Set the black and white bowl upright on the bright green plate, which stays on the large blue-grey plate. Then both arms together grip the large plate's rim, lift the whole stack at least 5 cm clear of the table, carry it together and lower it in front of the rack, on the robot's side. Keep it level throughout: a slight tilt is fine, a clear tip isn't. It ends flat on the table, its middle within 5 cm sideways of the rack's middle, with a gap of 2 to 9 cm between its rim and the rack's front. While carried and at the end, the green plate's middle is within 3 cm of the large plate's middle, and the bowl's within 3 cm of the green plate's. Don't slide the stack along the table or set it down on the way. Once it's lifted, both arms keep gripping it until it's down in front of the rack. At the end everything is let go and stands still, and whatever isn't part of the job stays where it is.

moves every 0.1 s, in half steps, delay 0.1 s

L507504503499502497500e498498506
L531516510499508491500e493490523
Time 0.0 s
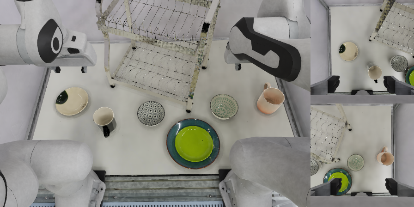C560 R576659375502600498600498498078e573571262 L423658377500600500600500497078e422571263

L565536520497516480500e488480549
L605562529497524469500e484470582
L633590533493530463500e484460620
L651616532490532460500e493458654
L655634525489530462500e508460676
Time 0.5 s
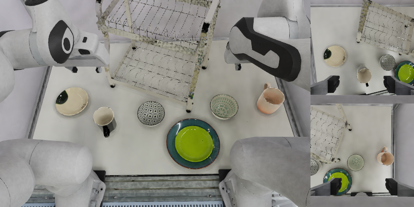C560 R576659375502600498600498498078e573571262 L439664380516599500598485485078e420569270

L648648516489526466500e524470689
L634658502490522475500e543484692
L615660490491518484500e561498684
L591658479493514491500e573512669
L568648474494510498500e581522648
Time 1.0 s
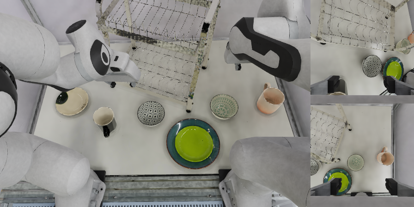C560 R576659375502600498600498498078e573571262 L465688379535593492589464471078e423565297

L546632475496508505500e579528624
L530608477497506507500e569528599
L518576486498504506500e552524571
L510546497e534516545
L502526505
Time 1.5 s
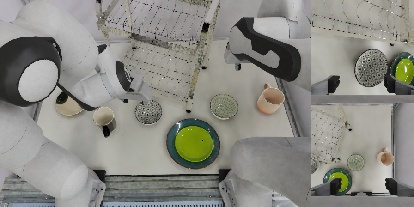C560 R576659375502600498600498498078e573571262 L473708373532594487588466467078e434568316

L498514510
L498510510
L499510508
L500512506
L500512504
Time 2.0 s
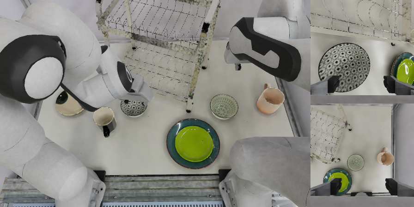C560 R576659375502600498600498498078e573571262 L473709374532594488588465467078e435569317

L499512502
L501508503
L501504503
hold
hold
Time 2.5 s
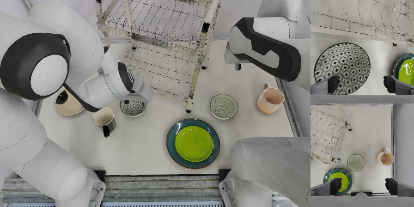C560 R576659375502600498600498498078e573571262 L473711374532594487588466467078e436569319

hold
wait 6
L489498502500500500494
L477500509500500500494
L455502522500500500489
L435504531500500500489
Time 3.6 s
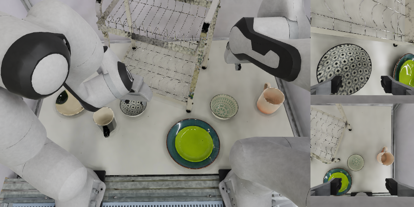C560 R576659375502600498600498498078e573571262 L472711375532594488588466467068e436569320

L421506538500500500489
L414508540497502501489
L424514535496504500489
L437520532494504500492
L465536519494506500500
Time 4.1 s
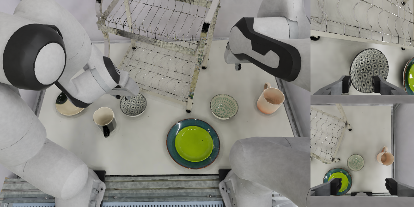C560 R576659375502600498600498498078e573571262 L459711382532594492589467468040e433570322

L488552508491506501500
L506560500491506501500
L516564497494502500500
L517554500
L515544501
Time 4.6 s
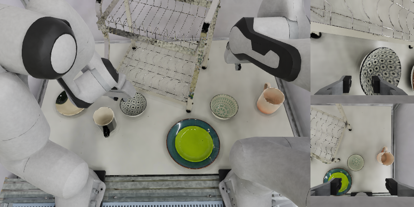C560 R576659375502600498600498498078e573571262 L456718383532594489588466467036e436573329

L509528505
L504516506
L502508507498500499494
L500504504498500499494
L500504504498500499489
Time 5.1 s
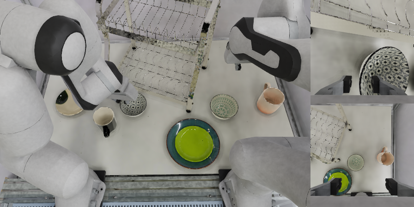C560 R576659375502600498600498498078e573571262 L457722383531594488588466467030e438575333

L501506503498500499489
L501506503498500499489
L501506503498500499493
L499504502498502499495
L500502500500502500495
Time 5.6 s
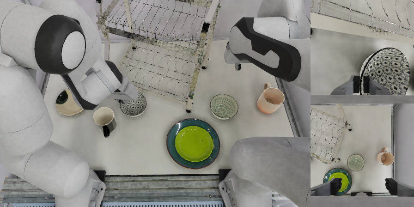C560 R576659375502600498600498498078e573571262 L458723383532594488588466468006e438575333

L501502498500502500495
L501502498500502500495
R500500500500500500494 L501488498500502500504
R500500500500500500494 L501474498
R499504497499500502489 L501444498
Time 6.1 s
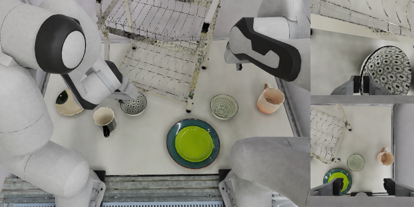C560 R576659375502600498600498498070e573571262 L458723383532594488588466467006e438575333

R498506495499500502489 L501414498
R498508495499500502489 L501404496
R497514492499498504489 L511384483500492496500
R496520488498498506489 L519378467500492496500
R494520487498498506491 L518396458500492496500
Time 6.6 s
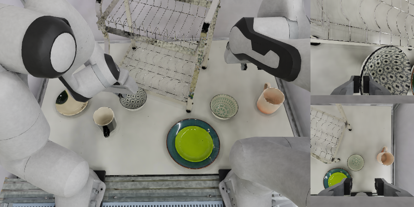C560 R576660375502600497600498498040e573571262 L458714386530594487588467466006e435572328

R492524486497498507494 L535418443501490496500
R490526486496498509495 L548438430501488496500
R489528483496496509505 L563458419499486497500
R489530483498496512500 L572466416501482498500
R487532484498496512500 L576472418503480499500
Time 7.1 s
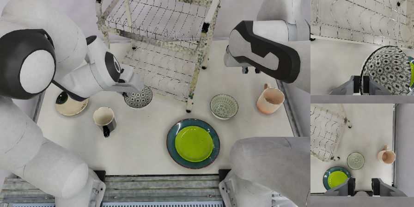C560 R576662373501600495600499498029e573571262 L466705380532594488589466471006e431567316

R487532484497496514500 L575474421505478498500
R487532484497496514500 L572474423505478498500
R486532486498496512500 L569472426505478498500
R486532486498496512500 L566472427503478497500
R486532486498496512500 L566472427503476497500
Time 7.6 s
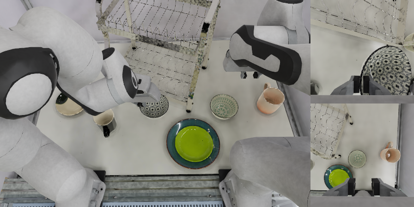C560 R575666371498600493600502500028e574571262 L481705368532594490592467479006e434567311

R486532486497496514500 L564472428503476497500
R486532486497496514500 L563472430505478498500
R486532486498496512500 L562474432505478498500
R486534486498496512500 L562476432505478498500
R486534486498496512500 L562478434503476497500
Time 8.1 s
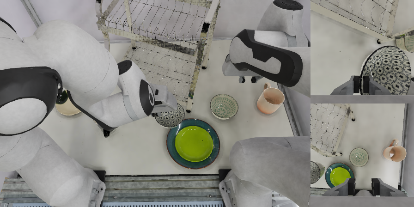C560 R574669368494599492600506501028e575571262 L496704356533594494594467488006e438567307

R486534486497496514500 L565480437503476497500
R486534486495498513500 L568482440503478497500
R488534487495498513500 L571486443503478497500
R488534487496496511500 L571498448503478499500
R487534489496496511500 L565508454503478499500
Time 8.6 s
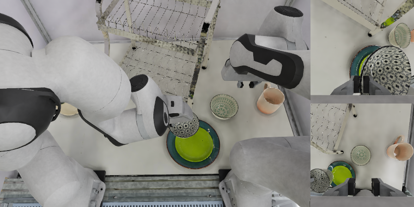C560 R573673366490599490599510502028e576571262 L508702343534594498594466497006e441567304

R488532491496496511500 L550512465503480499500
R488528493496498509500 L536524477503484499500
R489526496496498509500 L527528487502486501500
R490524498496498509500 L520528493503490499500
R490524498496498509500 L516524497504492500500
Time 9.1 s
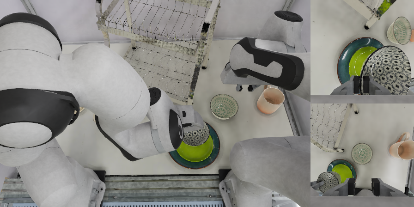C560 R573675364488599489599512502028e577571262 L516706336534594500594466505006e449570306

R492524499497498507500 L515520499504494500500
R492524499497498507500 L513512501504496500500
R492522499497498507500 L511510500504496500500
R492522499497498507500 L506508500506496500500
R492522499497498507500 L506508502506496500500
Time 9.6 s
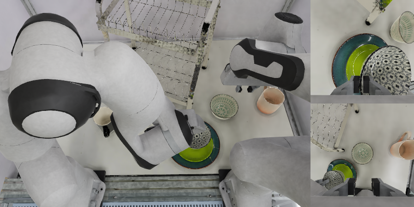C560 R572676364487599489599513503028e577571262 L518711335535594500594466507006e456573311

R492522499497498507500 L503506503506496500500
R494518500496498505500 L502502505506496502500
R494514500496498505500 L502496507506496502500
R495512502 L500492506506496502500
R495510502 L500488506506496500500
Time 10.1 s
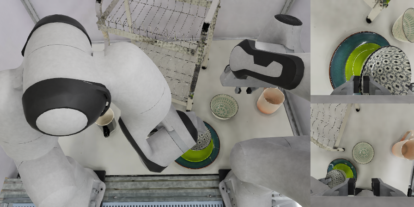C560 R572678363486598488599515503028e577570264 L519714335534594500594466507006e459575312

R497510503 L500488506504498500500
R497506501 L500488504
L499490502
L497490501
R499496504 L498492499
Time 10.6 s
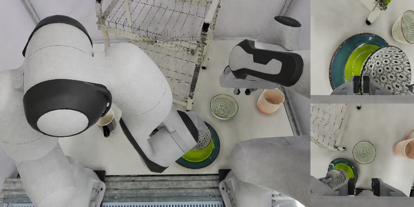C560 R571679363484598487599516503028e578570266 L519713336534594502594466507006e459575312

R500496504 L498492499
R501496503 L498492499
R501496503 L500492500
L500492500
L498494499
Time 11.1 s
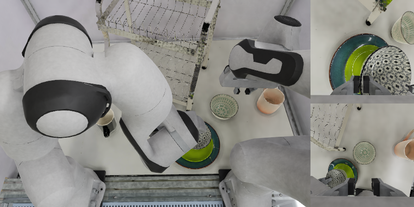C560 R571679364484598487599516504028e578570266 L519713336534594502594466507006e459575311

L496496499
L495500496
L495502496
L495502496
L495502496
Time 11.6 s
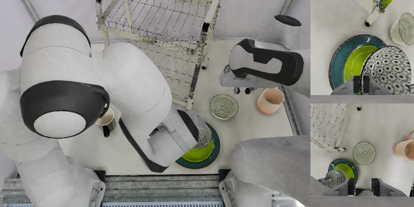C560 R571679364484598488599516504028e578570266 L519712336534594503594466508006e458575311

hold
hold
hold
hold
hold
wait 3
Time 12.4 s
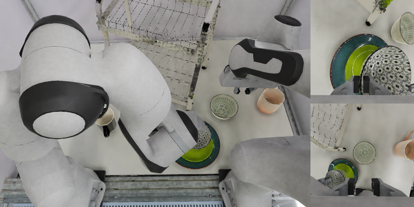C560 R571679364484598487599516504028e578570266 L519712336534594502594466507006e458575311

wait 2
R500506496 L500506500
R497512492499500504500 L500514496
R492528482497498507500 L500528494
R487544472496498511500 L507538494501498503500
R484558464492496514500 L513538501
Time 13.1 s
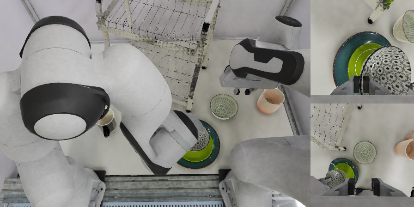C560 R571680363482597486598518504028e578569267 L517714334535594502593465507006e459575310

R480564462494496515500 L516540504
R480568462494496515500 L514538508502500505524
R480570462495496513500 L511536511502500505524
R480570462495496513500 L508534512500500506517
R480568462495496513500 L507534511500498506500
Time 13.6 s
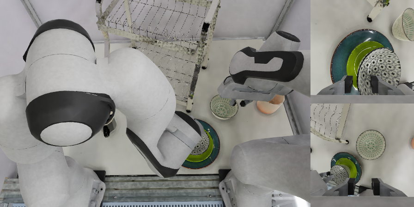C560 R568690356473594480596529505028e579568273 L518714333536593503593463507031e460575308

R483568461495496513500 L501524509499498508500
R484568462495496513500 L496514509499498508500
R492570459495494509500 L481492510498500506500
R499572457493494508500 L466468511494500504500
R498574454493496508500 L439472513485504499500
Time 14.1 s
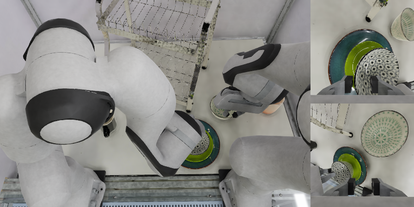C560 R563700350462589475591541507028e571565285 L519714333537593501593463507030e459575309

R494572455493498508500e479500601 L418476514481508493500
R498558467496498505500 L424484509482508491500
R500548472 L429498507484508492500
R501540481 L444508502483508494500
R501534485 L452516501485510494500
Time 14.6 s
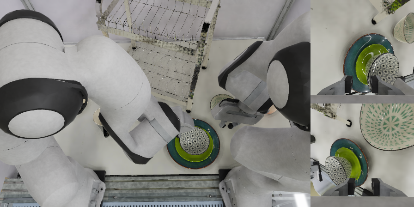C560 R560710344457585470588547507028e566565299 L510711336542590491591459508030e449570309

R502530488 L456518504486510497500
R504526489 L461516507488508498500
R506524489 L466514506490508498500
R510520491 L469514503492508499500
R512516492 L469514503492508499500
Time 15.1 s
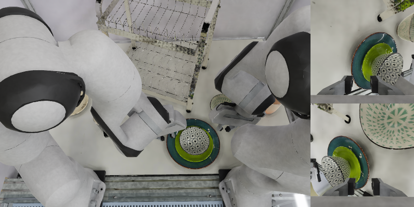C560 R558713343457585470588547508028e566566304 L505713336546587483589455508030e447570311

R511514493 L467516502492508499500
R510512495e513502516 L470516501491506501500
R512512496e514500514 L474514501495506502500
R512512496 L478512500496506505500
R509510493 L481512499496506505500
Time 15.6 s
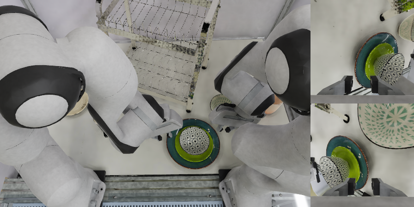C560 R559714343457586471588547507028e567566306 L502714337548585480588453508030e446570312

R505508491 L484510498496504505500
R504504491 L484510498496504505500
R503502493 L485510499
R504500495 L490508498
R503498497 L496506499
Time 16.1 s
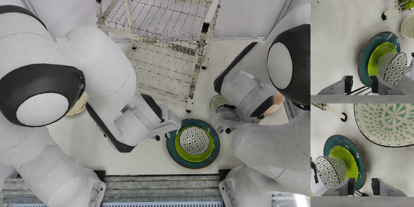C560 R559716342458586471589546507028e568566308 L500715337546586478588454506030e446570313

R504496500 L501504498
R504496500e504498495 L503504499
R504496501e505498493 L503504499
R502496501e505498493 L503504499
R500496500 L503504499
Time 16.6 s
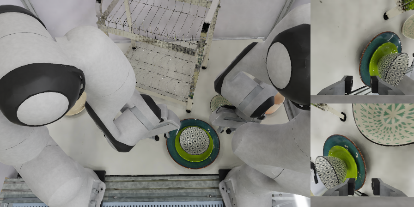C560 R560716342458586471589546507028e568566308 L500715337546586478589455507030e446570313

L503504499
L503502499
L504502500
L504500501
R503498499 L503500503
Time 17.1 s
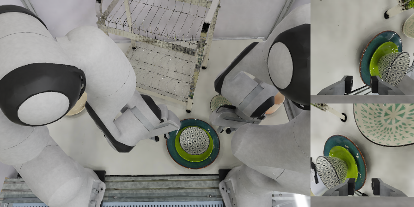C560 R559716342458586471589546507028e568566308 L500715337546586477589455507030e446570313

R504498500 L503500503
R506498500 L503500503
R507498498 L503500503
R503498497
R501500496
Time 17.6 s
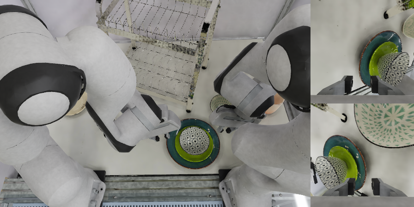C560 R560715342459587472589545508028e567566307 L500715337546586477589455507030e446570313

R500500496e510500502
R498500495e510500502
R497500497
R495500496
R495500496
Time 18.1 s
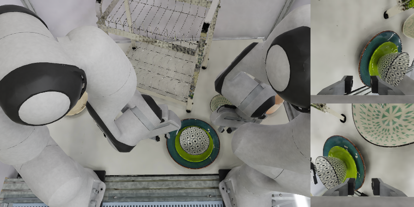C560 R560715342459587472589545507028e567566307 L500715337546586477589455507030e446570313

R497500497
hold
Re509500504
Re509500504
Re509500504
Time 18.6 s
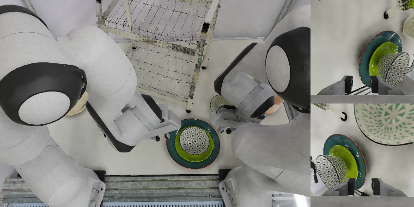C560 R560715342459586471589545508028e567566307 L500715337546586477589455507030e446570313

Re511500504
Re512500502
Re512500502
Re512500502
Re512500502
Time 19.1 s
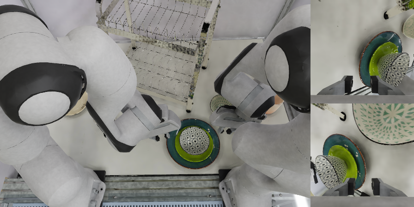C560 R560715341459586471589545507028e567566307 L500715337546586477589455507030e447570313

Re512500502
R498508499 L503510499
R499518497 L504520495
R496536494 L509538493
R493552491 L512550490
R488550493 L512544490
R480550490497500507500 L514540490
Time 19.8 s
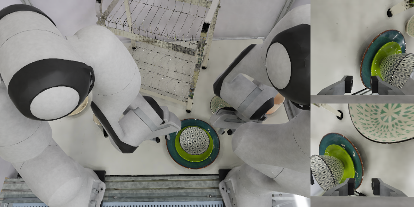C560 R561717341461588472590542508028e568566309 L501719336545586477589455507030e449572316

R478548491497500507500 L518534492
R475544497499502508500 L520528493
R474542501500502506500 L519526490
R476534506502502507500 L516518491
R473530509502500507500 L516516491
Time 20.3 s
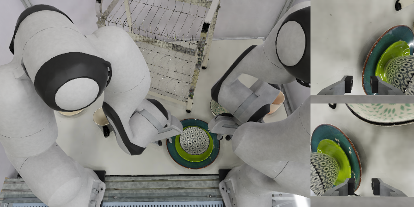C560 R560723337461587470590543507028e575568319 L503725335545586476589456508030e455576322

R472528511502500507500 L518512492
R474526512 L515510493
R472526511 L515510493
R471526508 L515510493
R471526508 L515508493
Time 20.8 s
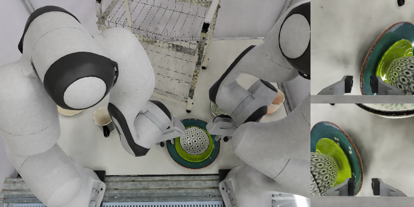C560 R558724337460587470590544507028e577570323 L505727335545586476589456508030e457578323

R474524507 L514508492
R477522509e519524552 L511506493
R479520511e518522548 L508504495
R483520511 L506502496
R485520511 L504500495
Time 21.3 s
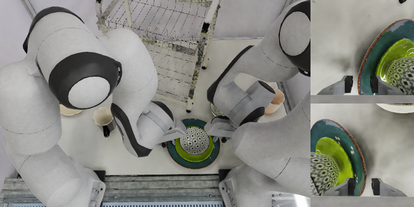C560 R556725336460586470589544508028e578571325 L506728335545586476589456508030e459579324

R488520510 L504500495
R487518506 L504500495
R486516497 L503500497
R488514491494500504500
R491508490
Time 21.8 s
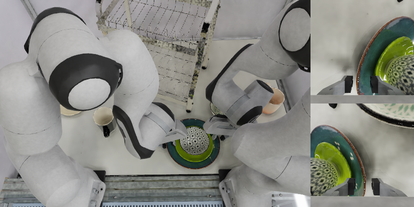C560 R555727339459587472589544508028e579572328 L507728334545586477589455507030e459579323

R495504492
R497500497
R501498498
R503496499
R503496499
R503496499
R503496499
R503496499
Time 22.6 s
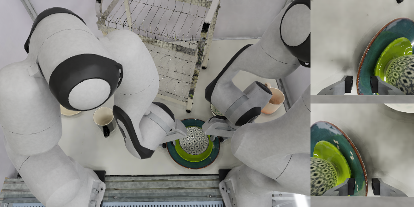C560 R554728338458586470589546507029e581574331 L507728334545586478589455507030e459579323

R503496499
R503496499
R503496499
R503496499501502498494 L501500498500500500494
R503496499501502498494 L501500498500500500494
R503496499501502498489 L498500499500500500489
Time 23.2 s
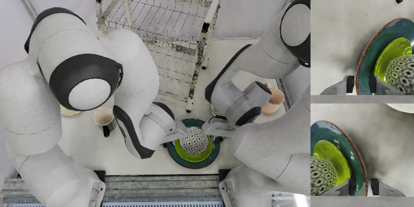C560 R554728338458586470588546508023e581574331 L507728334546586478589455507024e459579323

R507498498501502496489 L494502498500500500489
R505498498501502498490 L494502498500500500494
R501498496501502498492 L499500497498498499491
R501498496501502498495 L499500497498498499494
R501498496501502498495 L501500498498498499494
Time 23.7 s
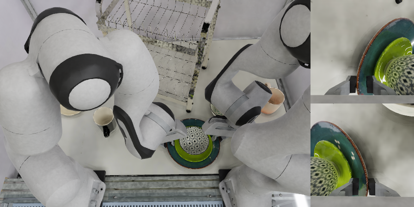C560 R554728338458586470588546508016e581573331 L507728334546586478589455506017e459579323

R501492496501502498495 L499496497498498499494
R501488496501502498504 L499490497498498499504
R501472496 L499474497
R501458496 L499460497
R503434503 L500436504
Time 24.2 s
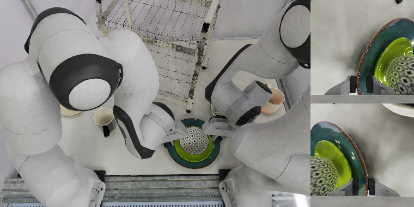C560 R554727338458586470588546508016e579573328 L507728334546586478589455506017e459579323

R503416510 L501412513
R505408526 L504392529
R507406537500504494504 L508380541
R511424534501502492500 L510392536
R507442526500502494500 L508410529
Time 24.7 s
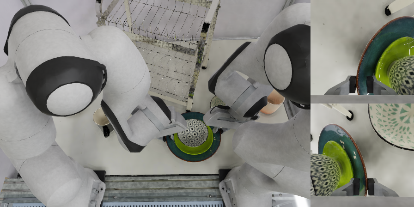C560 R554715343457585471588548508013e566566308 L506719339544587477590456506017e453574318

R503466514 L503432516
R500484506 L501448509
R497494501 L499458504
R497496501 L497462503
R497496501 L497462503
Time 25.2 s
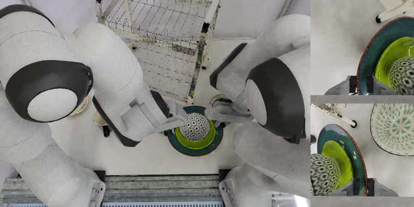C560 R555709345458586472588546509013e557566297 L507714341545587478589455506017e448571315

R497496501 L497462503
R497496503 L499462504
R500496504 L500464504
R502498505 L504470506
R503498503 L507478503
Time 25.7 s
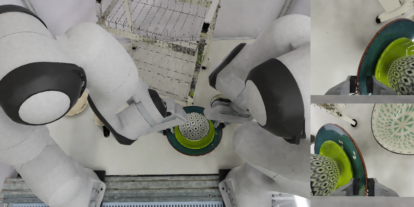C560 R554709345458586470589546508014e557566297 L506712341545586477589455507016e446570313

R503498503 L508488501
L506496500
L506502500500502500504
L506506500
L506506500
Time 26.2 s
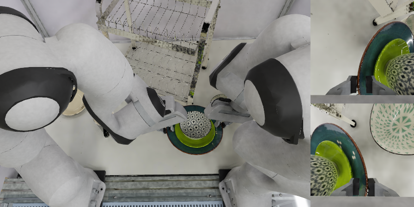C560 R555709345458586471589545507014e557566297 L506709341546586478589454508014e443569310

L506506500
L506506500
L506506500
L504506500
L504506500
L504506500
R494498500 L501504498
R489496500 L497502497
R477492500 L482498495
R464486499 L471492493500500500500
R446480496 L453486493
R430476497 L438478494
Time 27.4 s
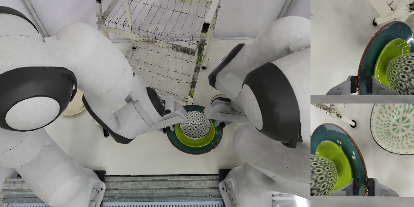C560 R554708345459586470589545507014e555567295 L505709342546586478589455507014e443568310

R420472495505502504500 L428468498503502499500
R418470497507504503500 L425462501505504498500
R418470497509506504500 L426458504507506498500
R421470494509508504500 L428456505507508498500
R424472491509512504500 L431458508506510496500
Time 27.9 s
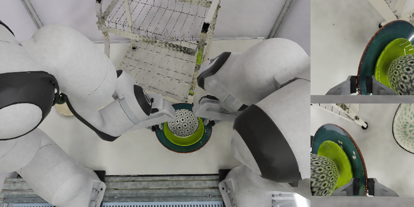C560 R543704345459587473590544505014e551569283 L494706343543587478590456502015e436566305

R426472491509514504500 L434458511506512496500
R427472489509518504500 L436458516506516496500
R427474489509520504500e478550384 L436460521506518496500
R428472492509522504500 L439460524504520495500
R430472493510524502500 L442460529505522493500
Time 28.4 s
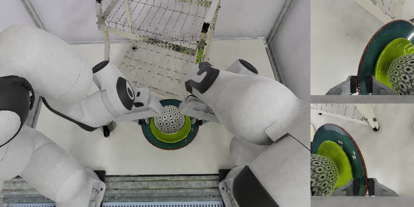C560 R530700345456588480590544496014e548574268 L482702348540589476590457491015e428565299

R430470493508528501500 L444458534503526493500
R427470494507532503500 L446460540503530493500
R427470494506536502500 L450460547501532492500
R429472496506538502500 L454462553501536492500
R427474500506540502500 L456462558501538492500
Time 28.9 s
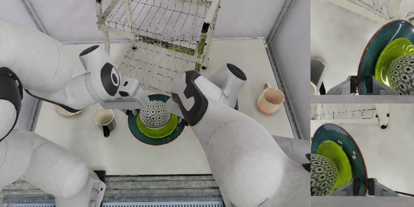C560 R518695343454588490588544480014e547583251 L470697356534589470586457473015e424564297

R426474504506544502500 L459464563500540494500
R428476505506542502500 L465472564498540493500
R431478506506542502500 L472480562496540494500
R446482507506534502500e522498493 L482490549496532494500
R459486508505526504500e516492502 L490496537496524494500
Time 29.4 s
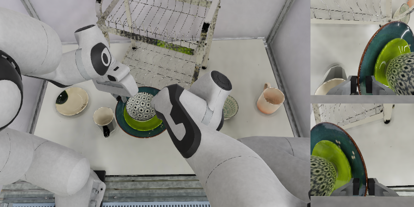C560 R505691343454589503580543459014e552588242 L462690367526589464577458452014e423565300

R476502508505516504500 L499514521496514494500
R485516507504510506500 L500526511495508496500
R487542506502506505500 L500552504495504496500
R491562507502504505500 L501574503495502496500
R494580511e428450605 L502592505
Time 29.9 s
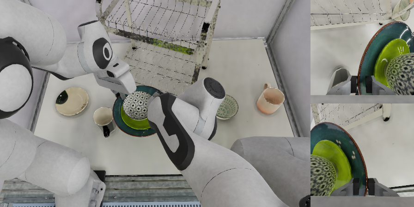C560 R501694342455589508577544453014e550589241 L461693370523589460573457447014e425565307

R497590514e417448623 L504604506
R499594513 L507610505500500494500
R498592510496502505500 L507610503500500494500
R499584508498504506500 L507604503
R497572507500504506500 L507592503
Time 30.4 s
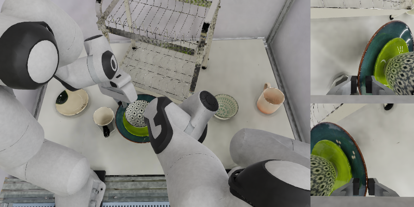C560 R501711343455589508577543454014e534590251 L460709370523588459572456446013e431569321

R497554507502504505500 L506574502
R497542507502502505500e459510540 L506562502
R496532509505502504500e466512528 L505550504502496494500
R495526513507500505500 L502544505504496495500
R495518513507500505500 L502534505504496495500
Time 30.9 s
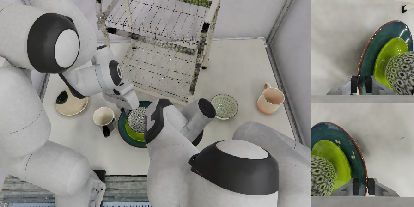C560 R502722342455589506577542452014e524593258 L461721370523587457571455446013e436575333

R494514515507500505500 L500530506505496498500
R494512515507500505500 L500528506505496498500
R493508512507500503500 L500524504506496496500
R493508512509500504500 L500524504506496496500
R493506512509500504500 L500524504506496496500
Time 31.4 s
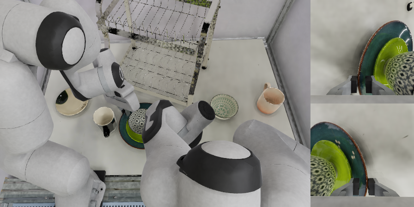C560 R502726342455589506576542451014e520596259 L461725370523587457571455446013e437577337

R493506512507500505500e490500515 L499522504503494497500
R493506512507500505500e491498518 L499522504503494497500
R493502512507500505500 L499520504503494497500
R493504512507500505500 L499520502503494497500
R492504510507500505500 L498520499503494497500
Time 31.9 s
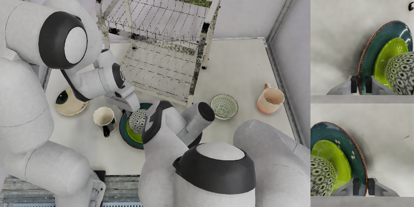C560 R502727342455589507576543451014e519597259 L461726370523587457571455446013e438578338

R500500500500500500500 L500500500500500500500
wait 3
R500500500500500500517 L500500500500500500517
R500500500500500500517 L500500500500500500517
R502500501500500500512 L499500497500500500512
L495502496
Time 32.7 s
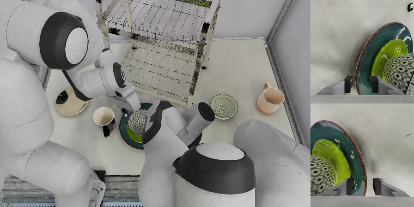C560 R501727342454589506576543451032e519597259 L462726371523588458570455445031e438578338

R503498503 L491502495
R503498503 L493502495
R503498503 L494502493
L497502492
R503498503 L498502495
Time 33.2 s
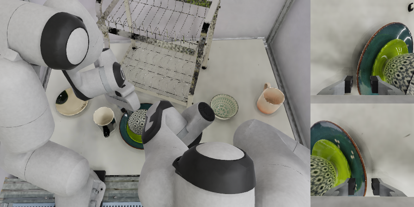C560 R502727342454589506576543451028e519597259 L462726371523588457570455445031e438578337

R504496501 L497500497
R509488499 L496492505
R514482497 L491484512
R524464494 L488464519
R528450487 L486446527
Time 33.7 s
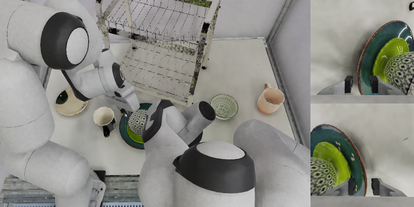C560 R503727343455589507576542451028e520597259 L461726371523587457571455446031e438577337

R538426478 L485410533
R546408468e639372529 L482380536
R545412459492500503540e648368539 L487386527502500501540
R543432450488502504540 L490406515504500501540
R534470449486502503534 L492442505503500503533
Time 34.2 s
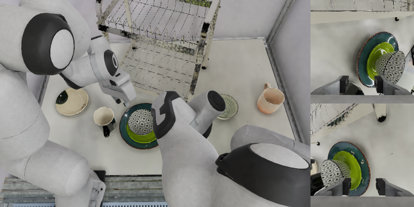C560 R508711346455589512577545454054e532588256 L459712376525587457570453447056e433573329

R523496457487502501513 L490470498500502504511
R514508469489502500505 L488488493500502506500
R509510478492500499500 L488494493500502506500
R507508481492500499500 L487494495500502506500
R507508481492500499500 L488494498500502504500
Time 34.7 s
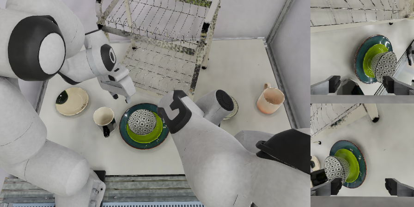C560 R511708343454588510576544453077e542581258 L459708376526587457570453447075e431570325

R505508482492502499500 L492492499
R502506484494502500500 L494492500
R499504487 L496492500
R498502493 L498494499
L501496498
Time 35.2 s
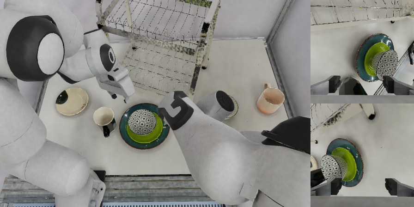C560 R512709341455589507576542451077e543578261 L458707377524587457571454446075e431570324

hold
R500498504
R500498504
R500498504
R500498504
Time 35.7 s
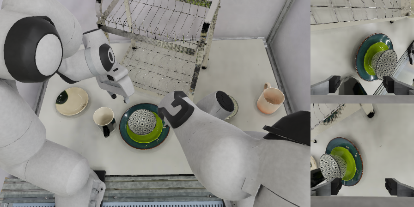C560 R512709340455589506576542450077e544578262 L458706376524587457571454446075e430570323

R500498504
R500498504
R500498504
R500498504
R500498504
R500498504
R500498504
R500498504
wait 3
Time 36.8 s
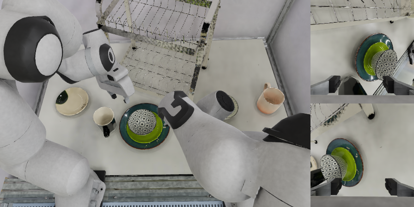C560 R512709341455589507576542451077e544578261 L458706376524587457571454446075e430570323

hold
R497502497
R497502497
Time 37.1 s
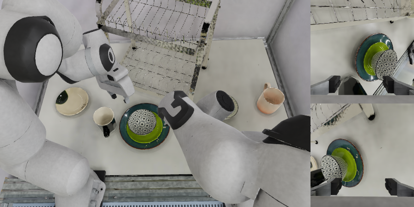C560 R512708341455589508576542451077e544578261 L458706376524587457571454446075e430570323

done
